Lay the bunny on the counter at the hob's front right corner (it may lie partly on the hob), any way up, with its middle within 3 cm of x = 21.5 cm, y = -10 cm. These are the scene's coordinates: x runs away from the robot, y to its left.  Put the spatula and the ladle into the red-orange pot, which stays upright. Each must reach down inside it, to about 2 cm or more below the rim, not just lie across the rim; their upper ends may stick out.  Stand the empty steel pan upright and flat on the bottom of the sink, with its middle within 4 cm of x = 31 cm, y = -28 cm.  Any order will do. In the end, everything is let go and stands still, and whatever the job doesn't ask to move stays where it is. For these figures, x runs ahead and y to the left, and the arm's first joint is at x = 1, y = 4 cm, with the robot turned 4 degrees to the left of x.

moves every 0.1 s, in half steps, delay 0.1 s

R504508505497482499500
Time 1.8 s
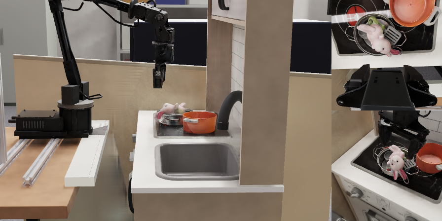C512 R495552563496599510507490599056

R511512510496464495500
R517518516492444493500
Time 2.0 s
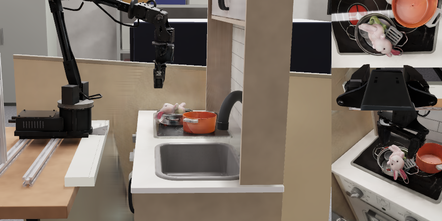C512 R496553564496599509496491600056

R520522519489432492500
R519524522489434492500
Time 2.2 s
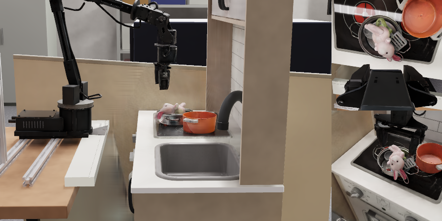C512 R498555566498600504472495596056

R517528518490442494500
R510532513496460495500
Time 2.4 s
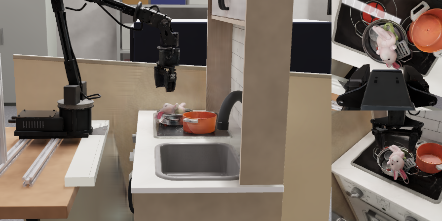C512 R500557568500600500453500588056

R504536509499478498500
R502524504499490498500
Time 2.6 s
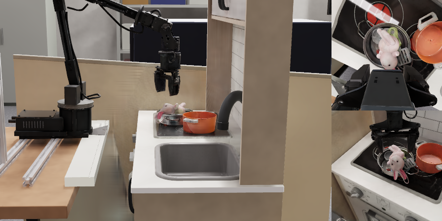C512 R501561568501600500446501584056

R499510503
hold
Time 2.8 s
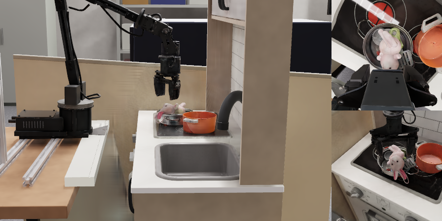C512 R501562569500600499445501584056

hold
R501518497
R500536491499500498500
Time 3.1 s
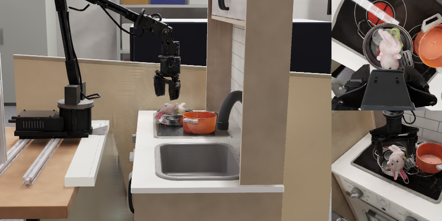C512 R501563569502600499445502583056

R498542492
R498538496
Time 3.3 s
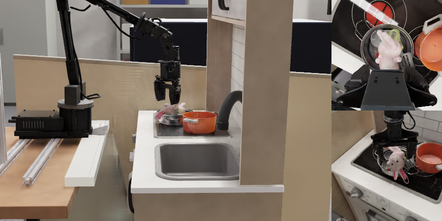C512 R501567568501600499445502583056

R497528499503502501500
R498518501
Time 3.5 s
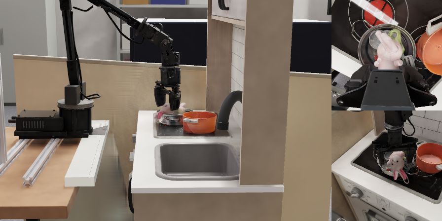C512 R501570568501600499445502583056

R500508500503502501461
R500504500502502499461
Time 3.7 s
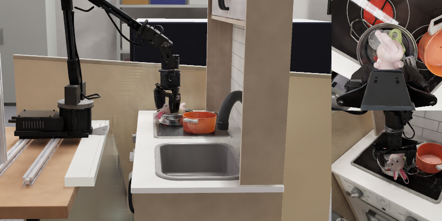C512 R501571568501600499445501584042

R500502500502500499475
R499502498500500500492
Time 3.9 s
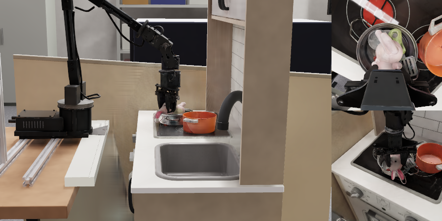C512 R501571568501600499445501584026

R501500497500500500492
R500500500502500499492
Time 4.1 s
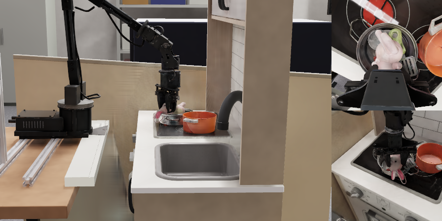C512 R501571568501600499445501583026

hold
hold
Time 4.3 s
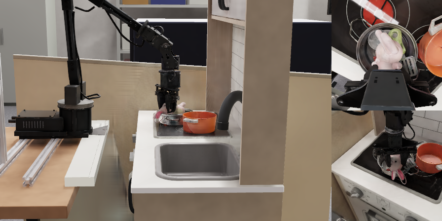C512 R501571568501600499445501583026

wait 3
R503474501
R504450500501500497490
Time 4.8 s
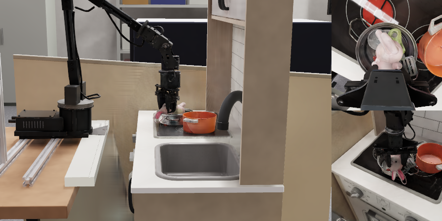C512 R500571568499600499445500583026

R504450494
R505454487499498494490
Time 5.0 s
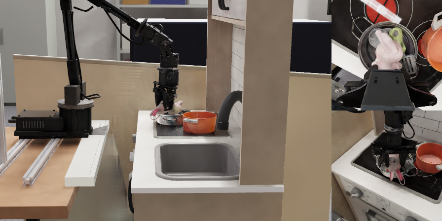C512 R499567567498600499444500583026

R503472492
R505486497
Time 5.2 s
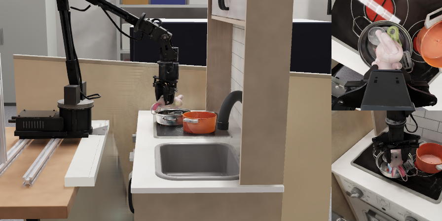C512 R499565566499600499444500583026

R504492500
R504492500
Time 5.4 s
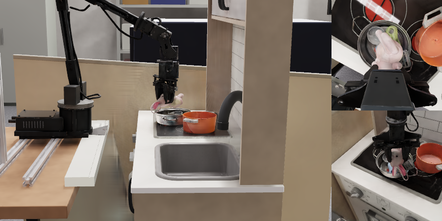C512 R499565566499600499444500583026

R504492500
R504492500
R503494501
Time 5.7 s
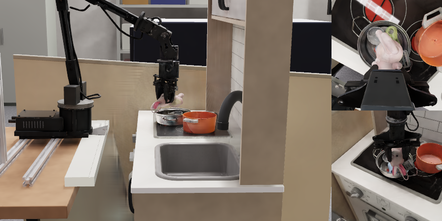C512 R500564566499600499444500583026

R503496501
hold
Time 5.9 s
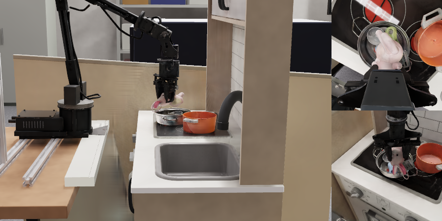C512 R500564566500600499444501583026

hold
hold
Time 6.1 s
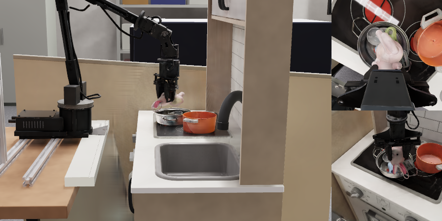C512 R500564566500600499444501583026

R486504476499490503490
R474508450500482504490
R472506416497480504490
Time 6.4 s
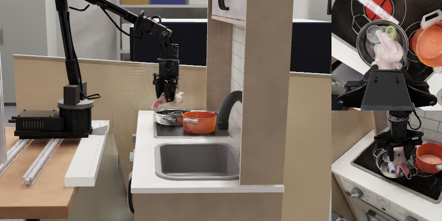C512 R499563562501600499437501578026

R476502397495474503490
R475506404496478502490
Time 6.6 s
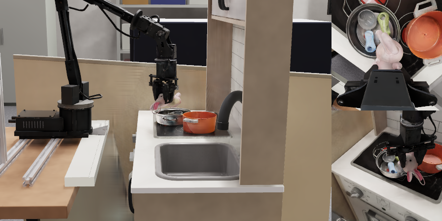C512 R497563552501600498429502570026

R477510414497482499490
R479518432498486501490
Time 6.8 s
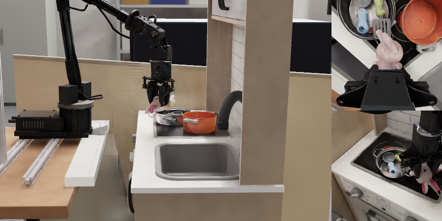C512 R494563545501600498423502564025

R482524442499488503490
R485536463502490504490
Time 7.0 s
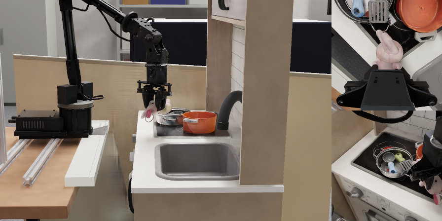C512 R492565539501600498420502560025

R484546476503494505490
R487550491504498505490
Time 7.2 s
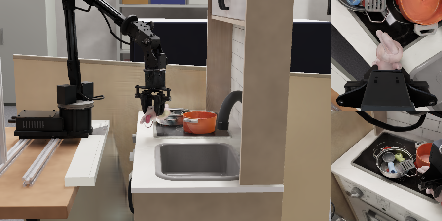C512 R492568536502600497418503558025

R492546497
R493534503
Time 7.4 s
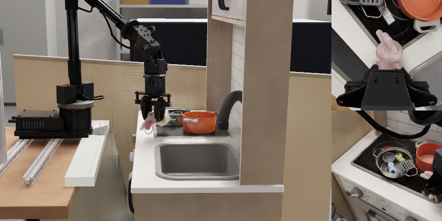C512 R492572535502600497418503557025

R495522504503502501490
R495514504503502501525
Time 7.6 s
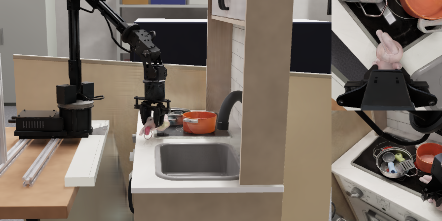C512 R492573535502600497418503557025

R495510504504502503525
R495510503504502503517
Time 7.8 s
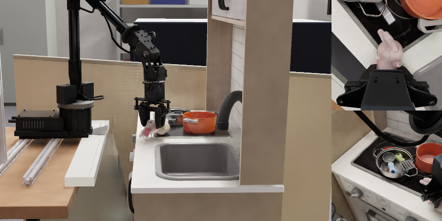C512 R492573535502600497418503557047

R495510503
R495508503
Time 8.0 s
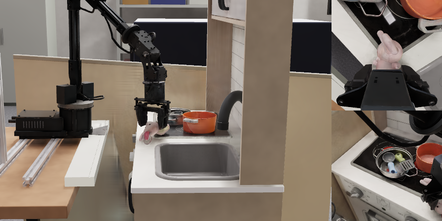C512 R492573535501600497418503557049

R495508503
R496506502
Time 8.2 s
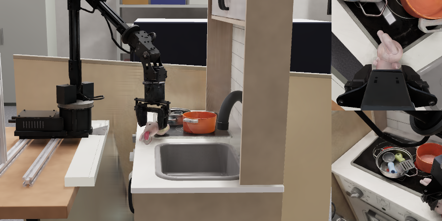C512 R492574535501600498418502558050

R498504501
hold
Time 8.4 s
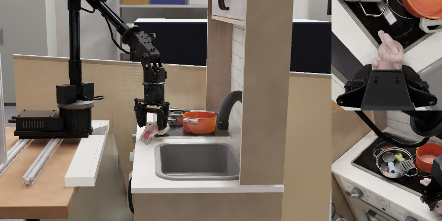C512 R491574535501600498419502558050

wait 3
R501468497497500499500
R504436494495500498500
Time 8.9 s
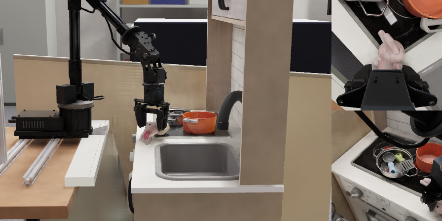C512 R490574536499600500419499558050

R520430524490498498495
R541434554485498496495
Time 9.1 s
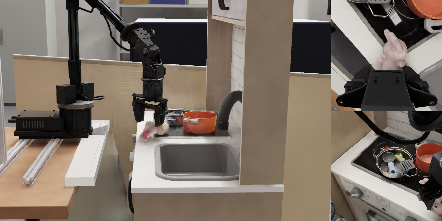C512 R491568537499600499421500561048

R549462581487492501491
R553482588486492504493
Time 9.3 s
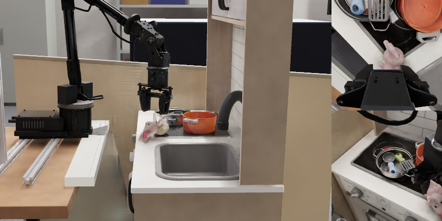C512 R495564545498600495420501560043

R547494586487494506491
R545496582488492503494
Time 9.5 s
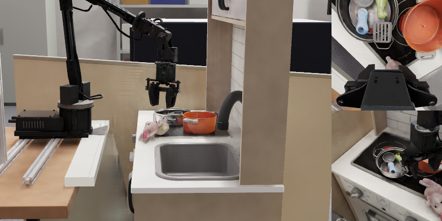C512 R500563553496599490420503559037

R540500570491494504489
R534500563491494504491
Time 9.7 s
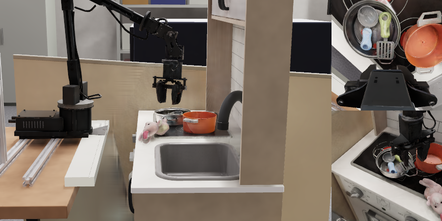C512 R503564560495599487419503558030

R528502551492496502495
R525504544494496501500
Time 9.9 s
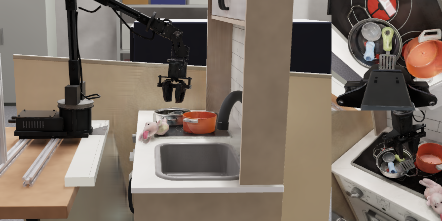C512 R506564565494599485418504558026

R515516526495496503500
R505528515
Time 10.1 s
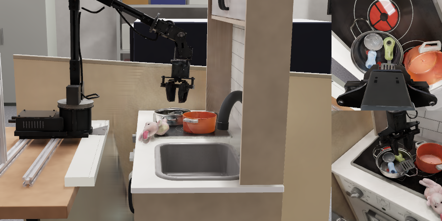C512 R507566568493598483418504557026

R501520506
R504502503
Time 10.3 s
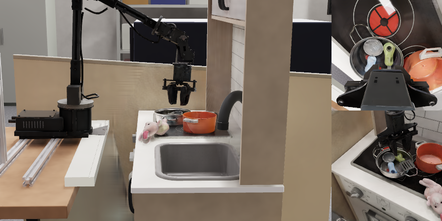C512 R508567569494598483418505557026

hold
hold
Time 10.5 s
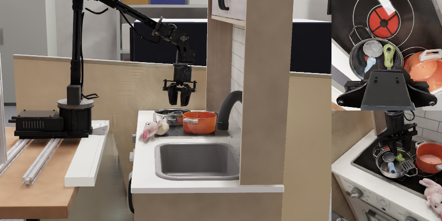C512 R508567569494598483418505557026

R500510496498502501500
R498522492
R498528492
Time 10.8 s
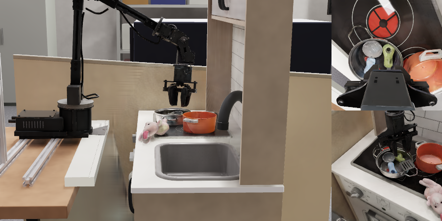C512 R508569569494598483418505557026

R497526495
R498520496
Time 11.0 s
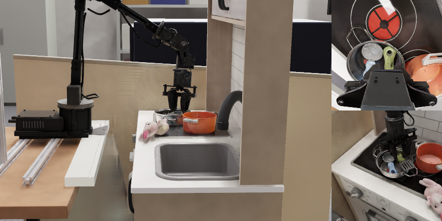C512 R508572569494598483417505556026

R498518496
R498514496
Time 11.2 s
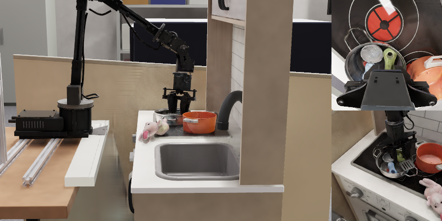C512 R508574569494598482418505556026

R500512496
R499514494497502499494
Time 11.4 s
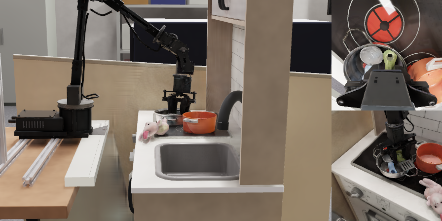C512 R508575568494598482417505556026

R497518495498502501494
R498514496
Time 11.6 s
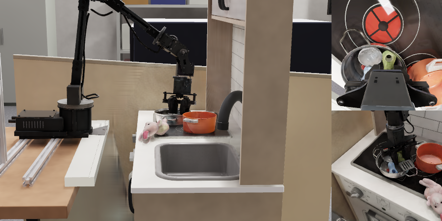C512 R508576568494598482418505557021

R499508498
R499502498500500500487
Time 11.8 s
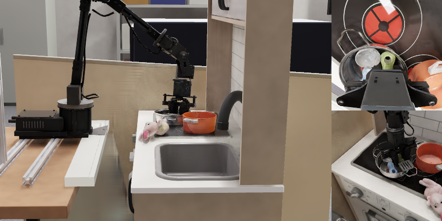C512 R508577568493598482418505557020

R499502498500500500487
R499500498500500500491
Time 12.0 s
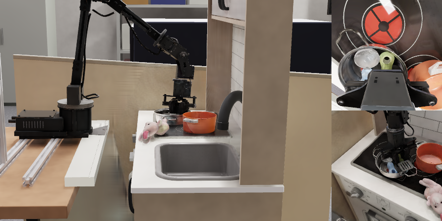C512 R508577568493598482418505557016

R499500498499500498492
R499500498500502500492
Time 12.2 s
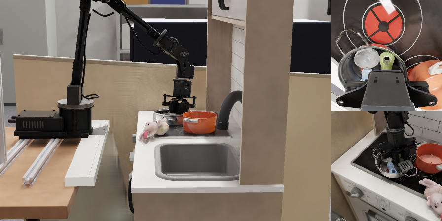C512 R508577568494598482418505557016

hold
hold
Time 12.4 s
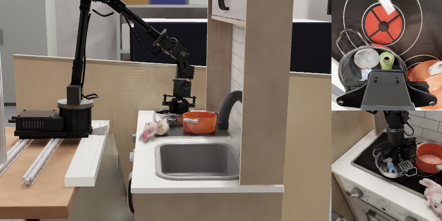C512 R508577568494598482418505557016

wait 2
R505470506501498497490
R509438515502496495490
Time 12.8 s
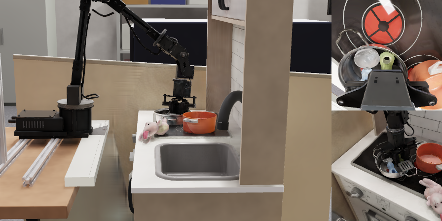C512 R507577568492598482418504557016

R518416500496496495490
R529402482490496494490
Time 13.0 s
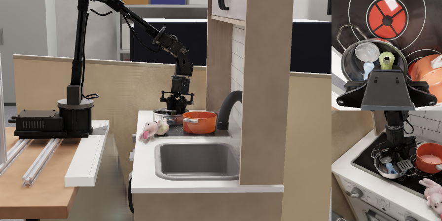C512 R507570567490598481418503557016

R543430455479492497490
R558454431467488500490
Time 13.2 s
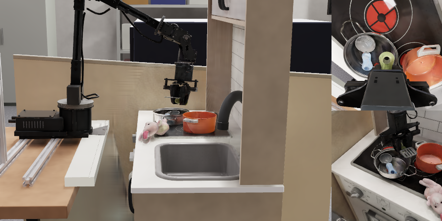C512 R511562564493596474416508554016

R562480420465490501490
R563502422468490502490
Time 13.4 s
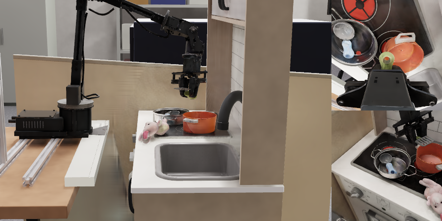C512 R517560555493592461414515549016

R539522451479494503490
R519536474488498503490
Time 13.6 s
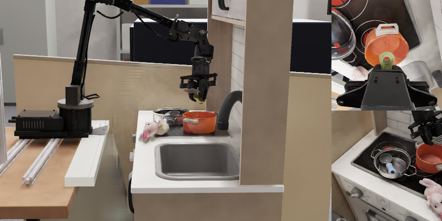C512 R521562549493588453413517546016

R506524490495498503490
R504504498
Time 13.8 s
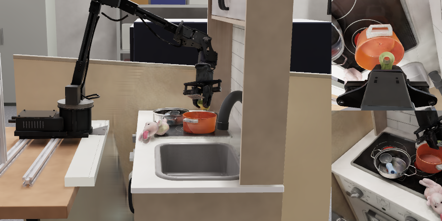C512 R522565548492587451412517545016

R504494500
R507494501
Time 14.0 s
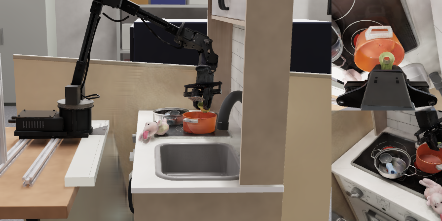C512 R522565548492587451412517545016

R505492502
R504494500
R503496501
R503498501
hold
R501514506
R502528510499498498490
R500532509
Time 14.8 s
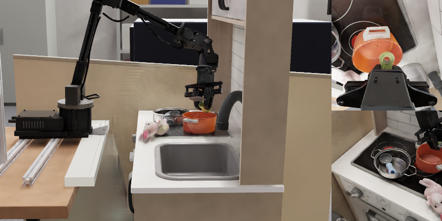C512 R523566548495587451413521545016

R496536506
R498530505
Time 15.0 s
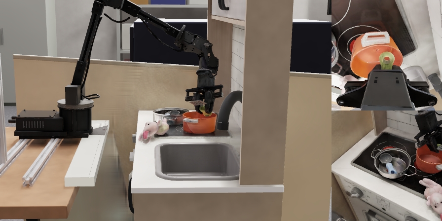C512 R523569548495587450413521545016

R497524504
R496518502
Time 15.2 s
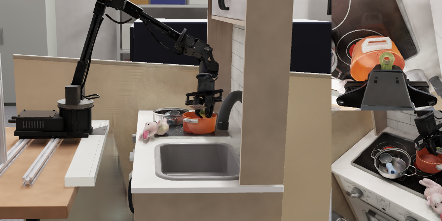C512 R523571548495587450413520545016

R497514504
R497508504501498502514
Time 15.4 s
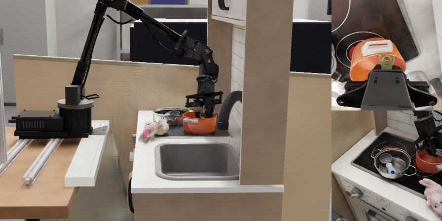C512 R523572548495587450413520545016

R495506503501500502512
R497506504499500503508
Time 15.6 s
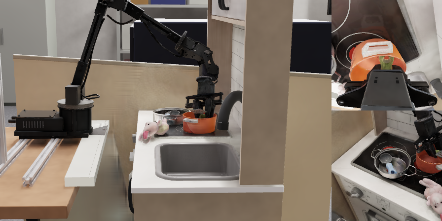C512 R523572548495587450413520545027

R497504504
R497504504
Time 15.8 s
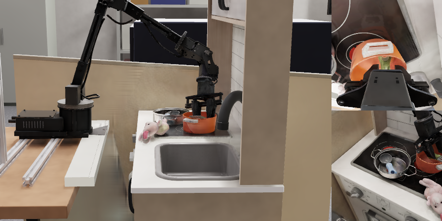C512 R523572548495587450413520545027

R497504504
hold
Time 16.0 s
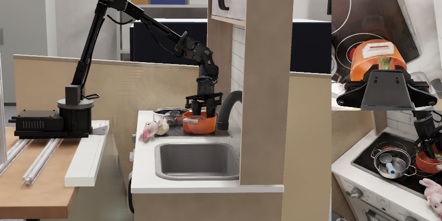C512 R523572548495587450413520544027

hold
hold
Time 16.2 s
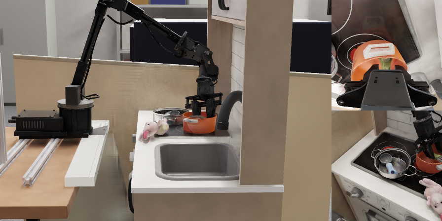C512 R523572548495587450413520544027

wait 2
R504472514502500499500
R509444524505500496500
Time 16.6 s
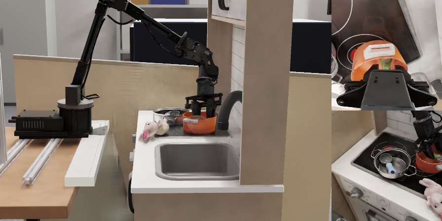C512 R522572549492586450412518545027

R489444543516502492500
R467452557528504489500
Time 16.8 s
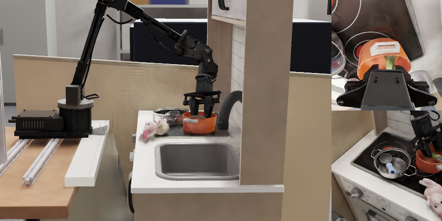C512 R522568552493588453413517546027

R453466551536506487500
R448482544541508488500
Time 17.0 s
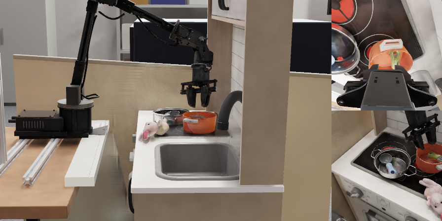C512 R517564559495594465415514550027

R448490540540508486500
R447492538542510485500
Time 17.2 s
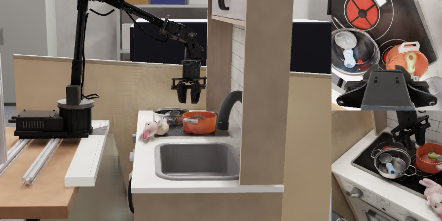C512 R512564564498598479416509554027

R446498541542510485500
R448502540540510486500
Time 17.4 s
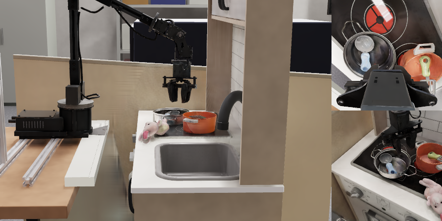C512 R506565569501600495419504558027

R464512526528506489500
R482520513515504491500
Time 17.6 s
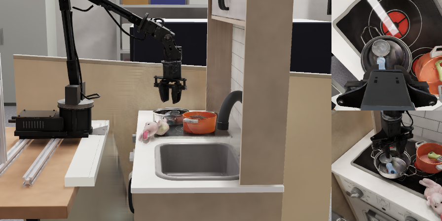C512 R502566572505600506420500560027

R495512504506504495500
hold
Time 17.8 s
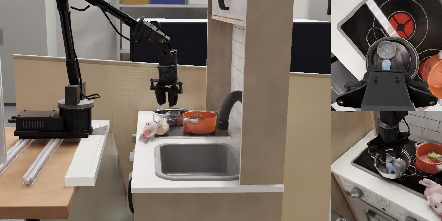C512 R501569573506599509420499560027

R504494498
R504494498
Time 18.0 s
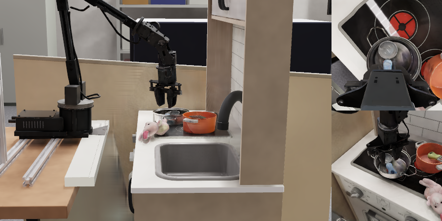C512 R501568573506599509420499560027

R504494498
R504496498
hold
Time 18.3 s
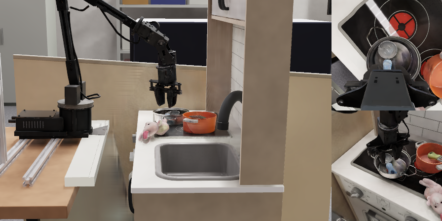C512 R501568573506599508420500561027

hold
R501518502501500502500
R501536506
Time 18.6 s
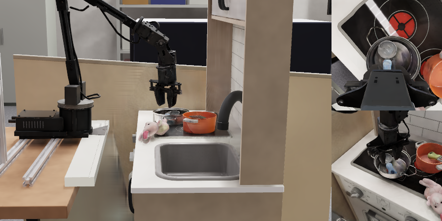C512 R502568573508599508421501561027

R496544506
R494544505501496506500
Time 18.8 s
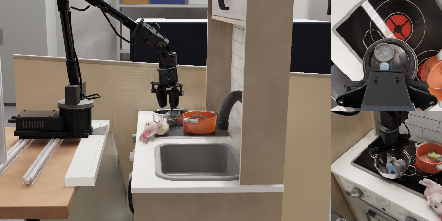C512 R502572573509599508421502562027

R495536504501496506500
R495532504
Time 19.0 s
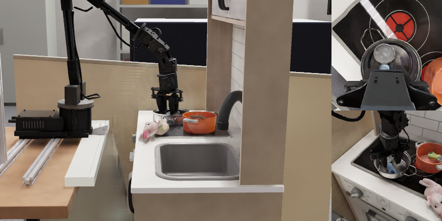C512 R502575573509599509421501561027

R495524504
R495518504
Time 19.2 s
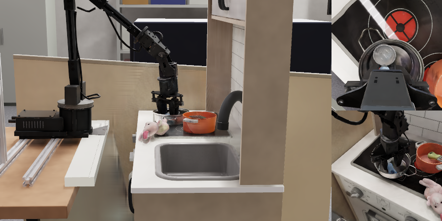C512 R502577573508599509421501561027

R495512504
R495508504
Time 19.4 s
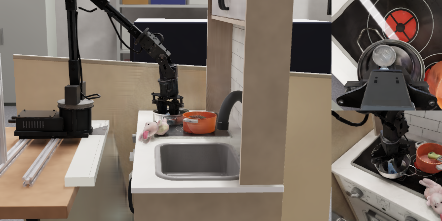C512 R502577573508599509421501562027

R494508505501498502480
R494508505501498502480
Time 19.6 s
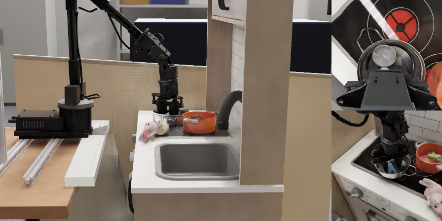C512 R502578573508599509421501561017

R495504504499498503490
R497502504501498502492
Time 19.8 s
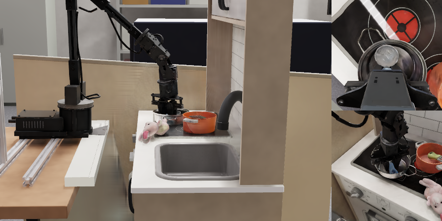C512 R502578573508599509421501561016

R498502501501498502492
R498502501501500502492
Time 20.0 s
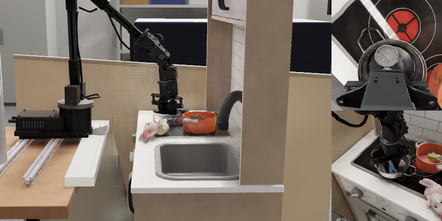C512 R502578573508599509421501561016

hold
hold
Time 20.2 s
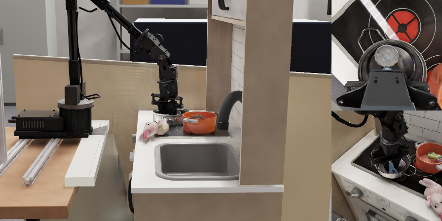C512 R502578573508599509421501561016

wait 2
R502464495497502499490
R506428489496504495490
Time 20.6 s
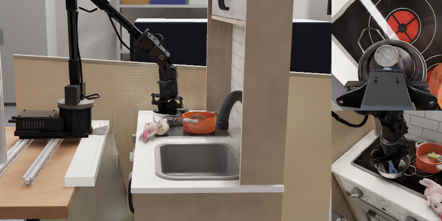C512 R500578574504599510421497561016

R513406481488498497490
R525390473480492496490
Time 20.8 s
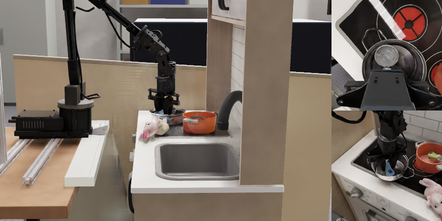C512 R500570573501600508421496561016

R536416454465486505490
R547442440451482514490
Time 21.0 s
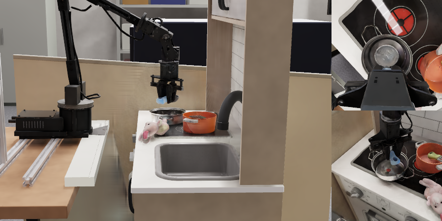C512 R502561568499600496417501556016

R549468444454484515490
R546488452458486515490
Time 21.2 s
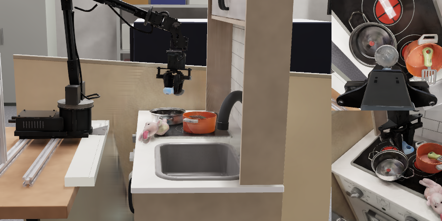C512 R507558562493598479413504550016

R549494444451480519490
R555496434442476523490
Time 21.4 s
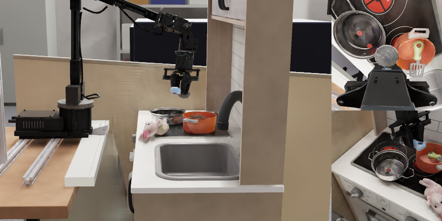C512 R511558557488592462410505543016

R545512450458484515490
R533526471476490505490
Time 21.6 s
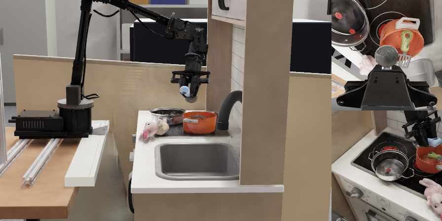C512 R515560551483583447407504536016

R517510485488496499490
R510496493496500495490
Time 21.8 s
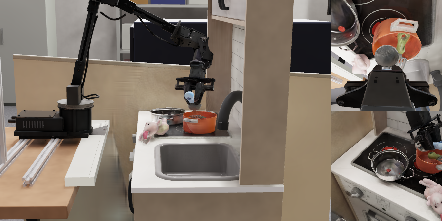C512 R516562549483580443406503533016

R507488497497500495490
R507488497497500495490
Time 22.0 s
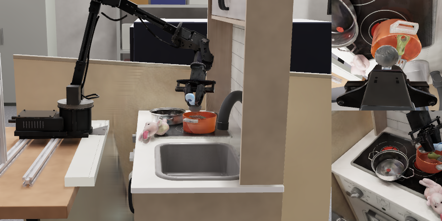C512 R516562550483580443406503533016

R507488497497500493490
R507488497497500493490
R505490497
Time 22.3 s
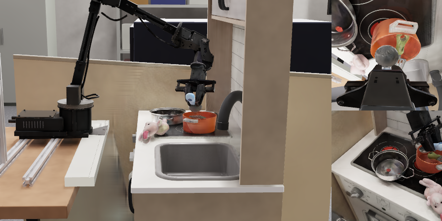C512 R517562549483580442406504533016

R504492498
R504496498
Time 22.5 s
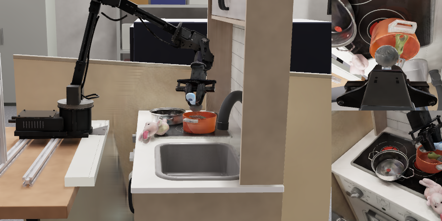C512 R517562549484580442406505533016

hold
hold
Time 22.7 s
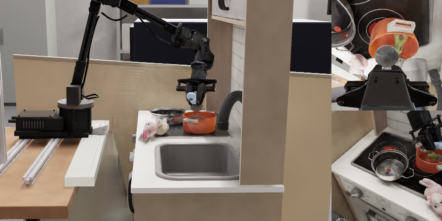C512 R517562549484580442406505533016

hold
R496516500501502502490
R491534500500500504490
R491538500
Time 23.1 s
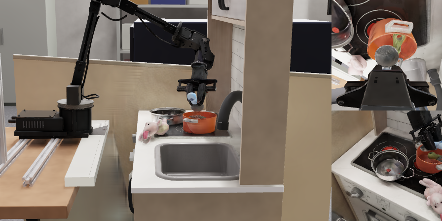C512 R518562549487580442406509533016

R493536499
R494532501
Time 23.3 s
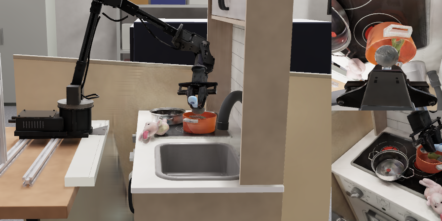C512 R518566549486580442406508533016

R494526501
R496518500
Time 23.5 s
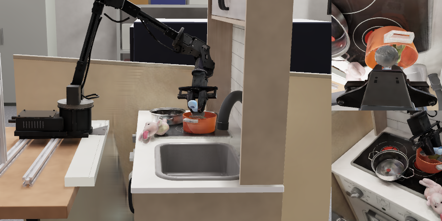C512 R518568549486580442406508533016

R493516499
R496510500501500502514
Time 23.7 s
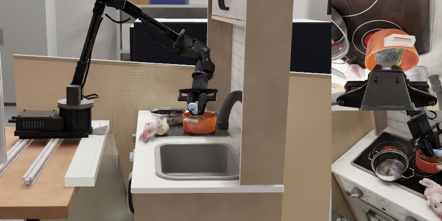C512 R518568549486580442406508533016

R494508501502500504510
R494506501502500504506
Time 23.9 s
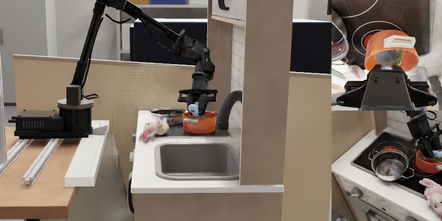C512 R518569549487580442406508533026

R493506499
R493506499
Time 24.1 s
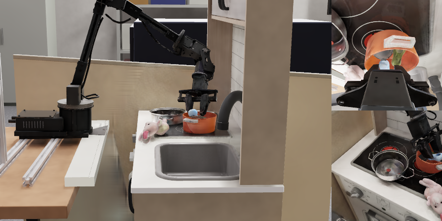C512 R518569549487580442406508533025

R494506501
R496504500
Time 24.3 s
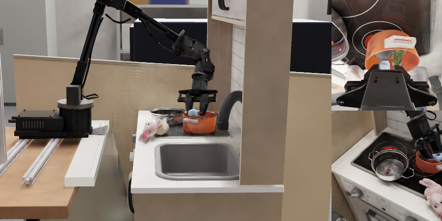C512 R518569549486580442406507533025

R496504500
hold
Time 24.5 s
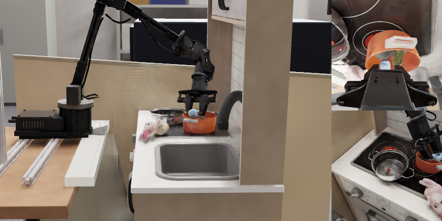C512 R518569549486580442406507533025

hold
hold
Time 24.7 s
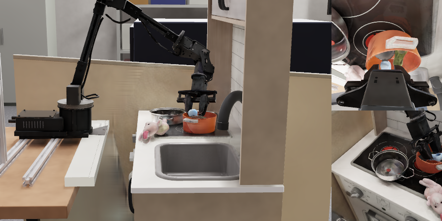C512 R518569549486580442406507533025

R506476513501502497505
R513452527503502496505
R495456542509498491500
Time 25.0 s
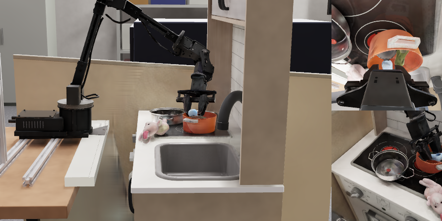C512 R517568550482579441406504534029

R476470551518498483500
R456476556526498476500
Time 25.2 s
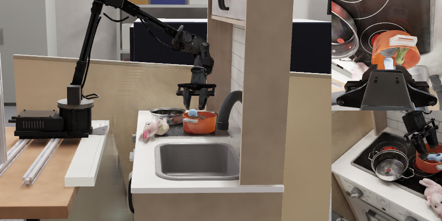C512 R516564555487583446406507533030

R441488557531498477500
R444490551529498477500
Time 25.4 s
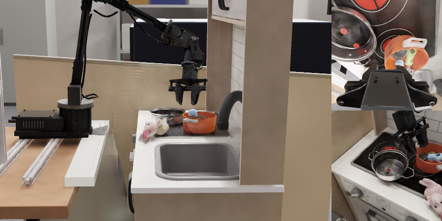C512 R510564561494589456406510533030

R453490542526498479500
R445496548531496477500
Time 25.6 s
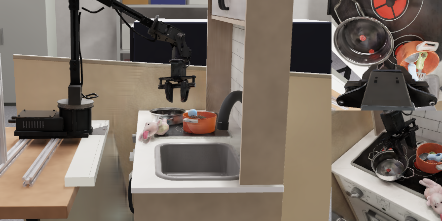C512 R505564565500593464407513534030

R433498556536494474500
R440500550533494476500
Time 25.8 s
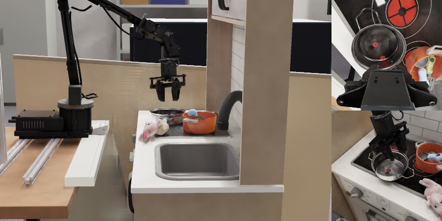C512 R498564571508597477408516535030

R451502541526496479500
R471512527517498485500
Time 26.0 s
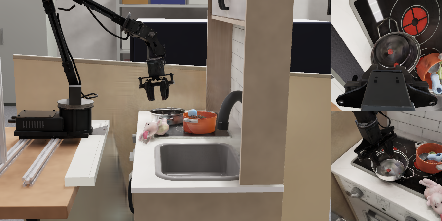C512 R494565574513598484408518536030

R485522516511500490500
R493516508505502497500
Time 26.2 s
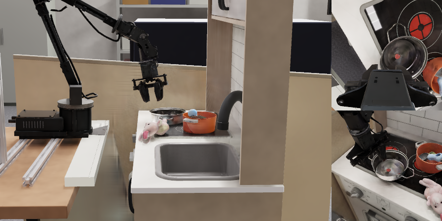C512 R491567577519598490409521536030

R495504504
R502498504
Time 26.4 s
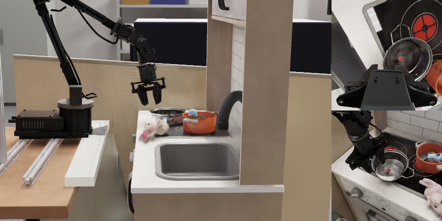C512 R491568577518598490409521536030

R502496504
R502496504
R502496504
hold
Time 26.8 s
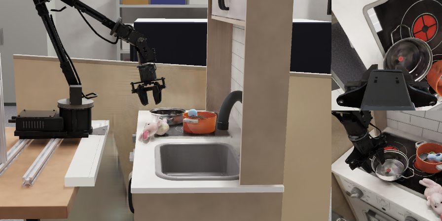C512 R491568577518598491409520536030

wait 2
R502514495
R503530492496500502500
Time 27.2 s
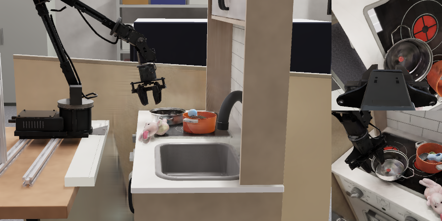C512 R492568577520598492409522536030

R501534493
R497536495
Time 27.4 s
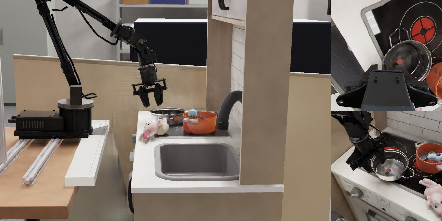C512 R492571578520598492410521537030

R500528496
R497526495
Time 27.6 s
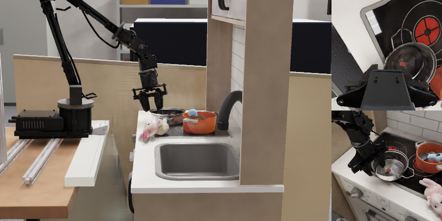C512 R492574578519598492410521537030

R497518495
R497512495
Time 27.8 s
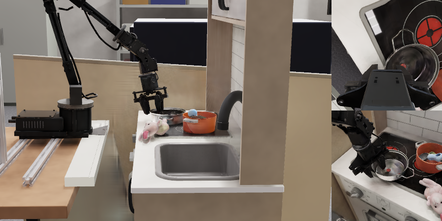C512 R492575578519598492409521537030

R499506494498500501470
R497504495498500501470
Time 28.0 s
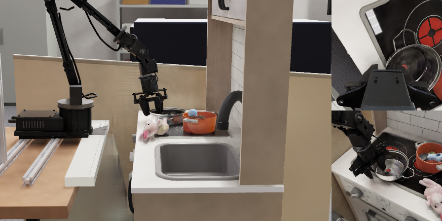C512 R492576578519598492409521537016

R497504495498500501484
R497504495498500501495
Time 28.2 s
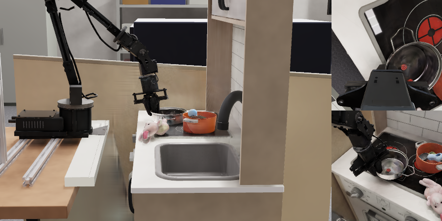C512 R492576578519598492410521538006

R497504495498500501495
R496504497499498503495
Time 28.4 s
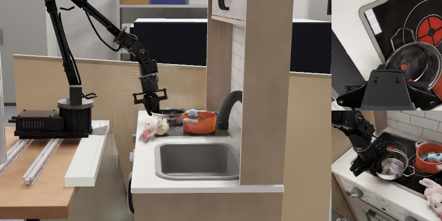C512 R492576578520598492410521537006

R498502496
hold
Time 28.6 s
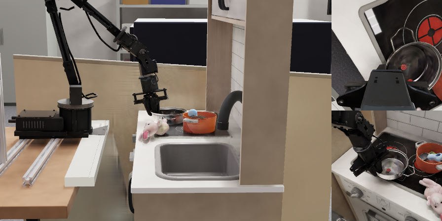C512 R492576578520598492410521537006

hold
hold
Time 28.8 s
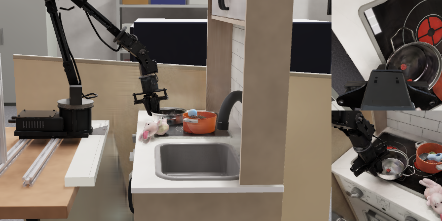C512 R492576577520598492410521537006

hold
R501474502501502497495
R504448505503502496495
R506434495504506494495
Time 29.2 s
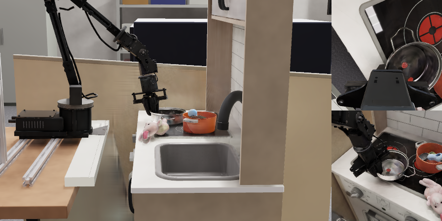C512 R489575576514598490409517537006

R509428482502510490495
R513440476502514490495
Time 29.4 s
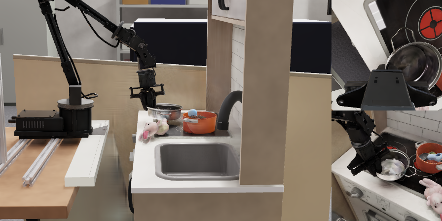C512 R489569574514598489410517540006

R513456476502516490495
R511472486501510493495
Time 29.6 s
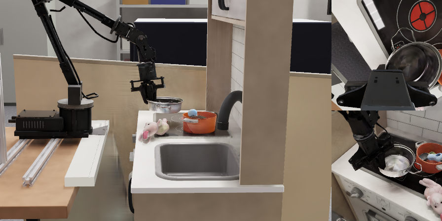C512 R490566571514598489413518545006

R511480499503502492495
R509484505501500493495
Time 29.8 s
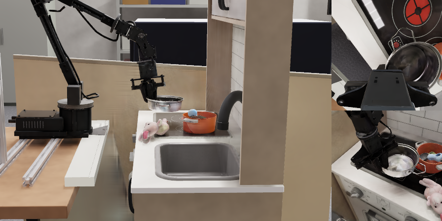C512 R490565571514598489413518546006

R509486505501500493495
R511486504501498493495
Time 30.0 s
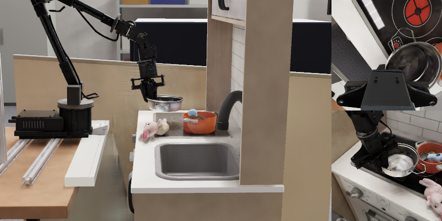C512 R490565571514598489413518546006

R508486503501498493495
R506488504
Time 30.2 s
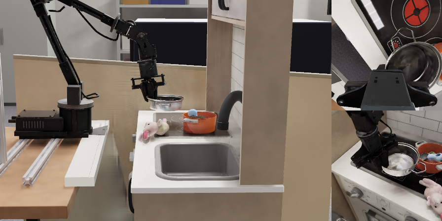C512 R491564571516598489414519546006

R504494503
R503498501
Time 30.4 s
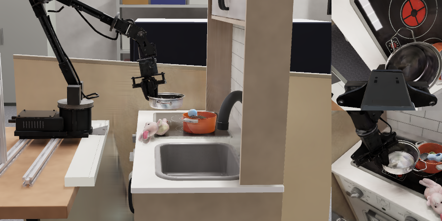C512 R491564571517598489414520546006

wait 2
R503502470500508500495
R507502439500516500495
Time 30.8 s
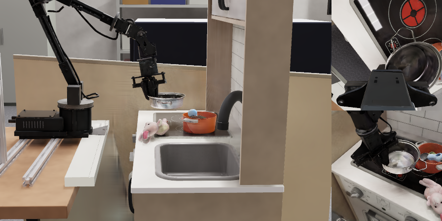C512 R491563570517598489414520547006

R502502406498526501495
R501502389498530501495
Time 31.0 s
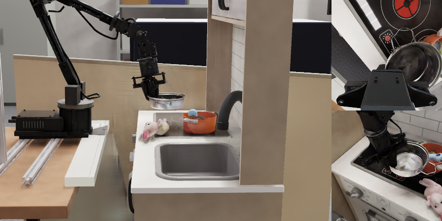C512 R492563562518598488418521553006

R500502387500532500495
R502502391500532500495
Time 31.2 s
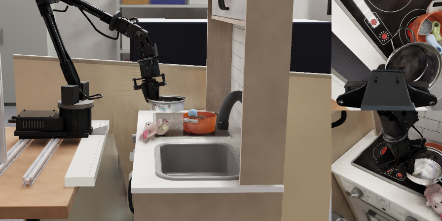C512 R492562551516598486424522561006

R511504391501530502495
R520504389501530502495
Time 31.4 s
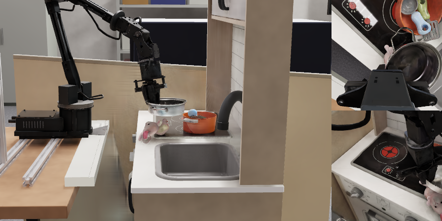C512 R493562540515598484430522568006

R534506384500532504495
R544508382501534506495
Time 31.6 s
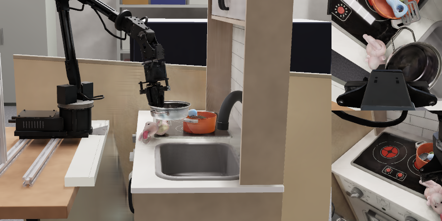C512 R497561529514597482438523575006

R551516388503532505495
R551524397502528504495
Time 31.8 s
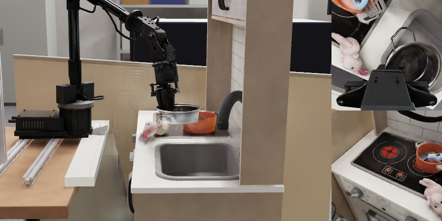C512 R504561518512598482447522582006

R543542413501522502495
R538558425501518502495
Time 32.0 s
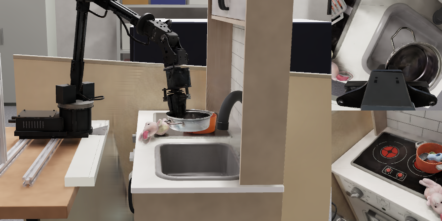C512 R509564509511598481454522586006

R523582450502512504495
R514598465499508503495
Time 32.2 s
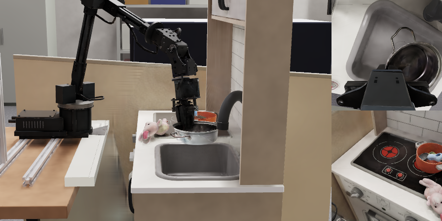C512 R512571504510598481458522588006

R498600490503504505495
R486596502506502508495
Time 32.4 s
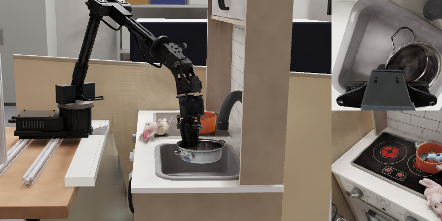C512 R513580502510598480459522589006

R489576510505500506495
R494560511
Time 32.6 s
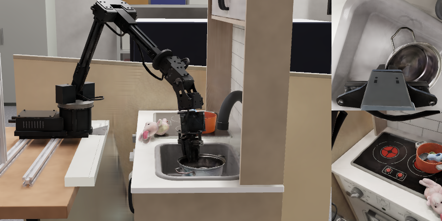C512 R513587502509598481459521589006

R495540509
R493524503
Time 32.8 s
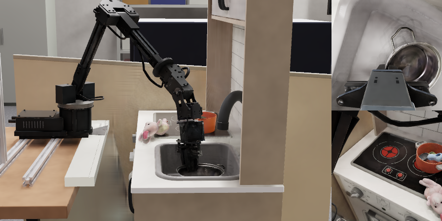C512 R513591502508598482460520589006

R493514503502498504521
R494510505502498504521
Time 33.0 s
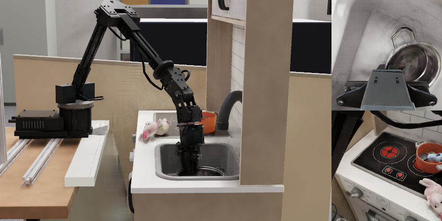C512 R513591502508598482460520589008

R494510505502498504515
R495510504
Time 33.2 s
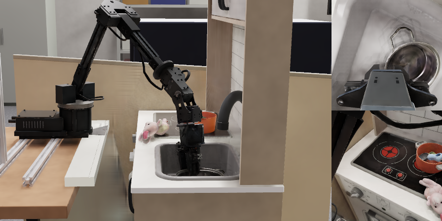C512 R513591502508598482460520589025

R495510504
R495508503
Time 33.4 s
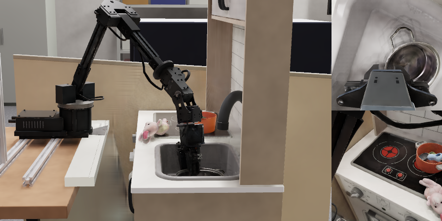C512 R513591502508598482460520589025

R496504502
hold
hold
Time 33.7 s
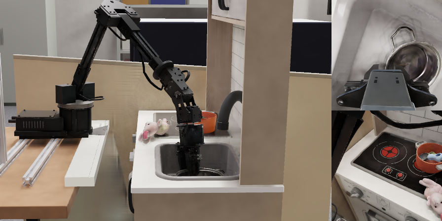C512 R513591502508598482460520589025

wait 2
R495472504
R494442507500502500500
R493422508498502501513
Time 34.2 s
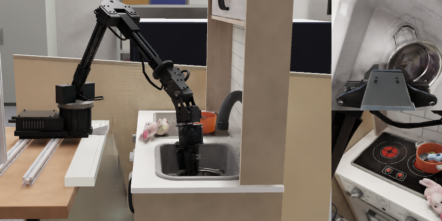C512 R511588503506598483460518590025

R491414509497502499513
R483406521498500496520
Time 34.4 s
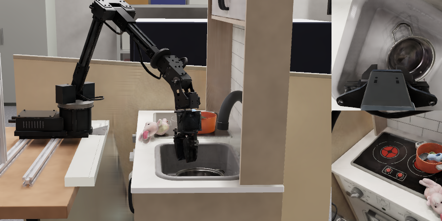C512 R510580504506598482459518590037

R480394534499498494514
R478408533499498494512
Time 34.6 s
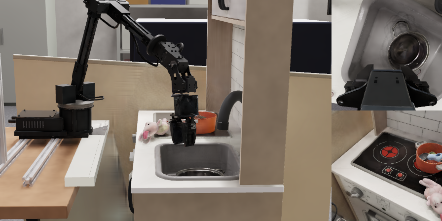C512 R508570506506598482460519589050

R477432526498498496506
R486466518
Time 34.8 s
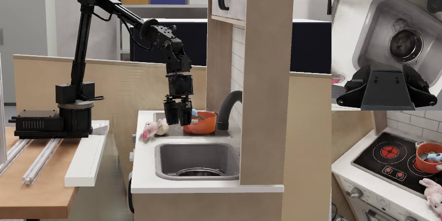C512 R505563509507598481459520589055

R497488508
R502498504
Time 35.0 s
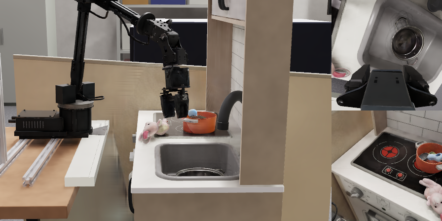C512 R505562509507598480459521589055

hold
R501496502
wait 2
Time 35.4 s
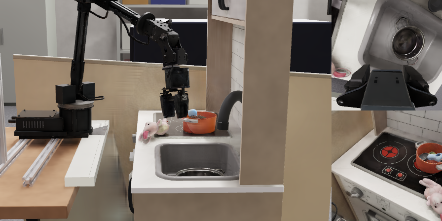C512 R505562510507598481459520589055

hold
hold
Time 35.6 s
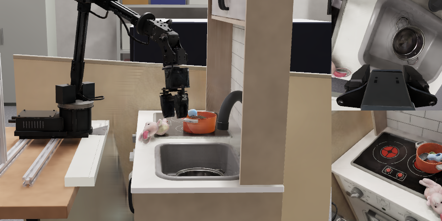C512 R505562510507598481459520589055

hold
hold
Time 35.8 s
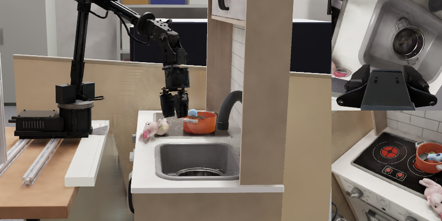C512 R505562510507598481459520589055

hold
hold
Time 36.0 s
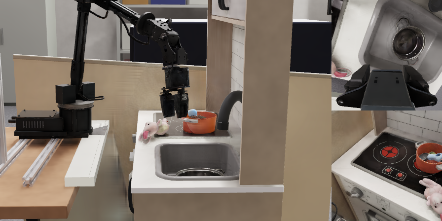C512 R505561510507598481459520589055

hold
hold
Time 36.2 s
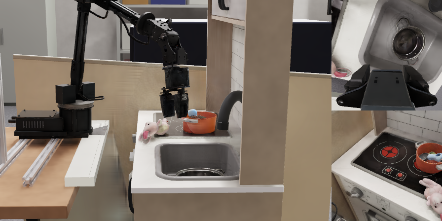C512 R505561510507598481459520589055

hold
hold
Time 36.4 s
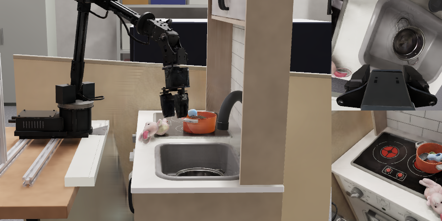C512 R505561510507598481459520589055

done
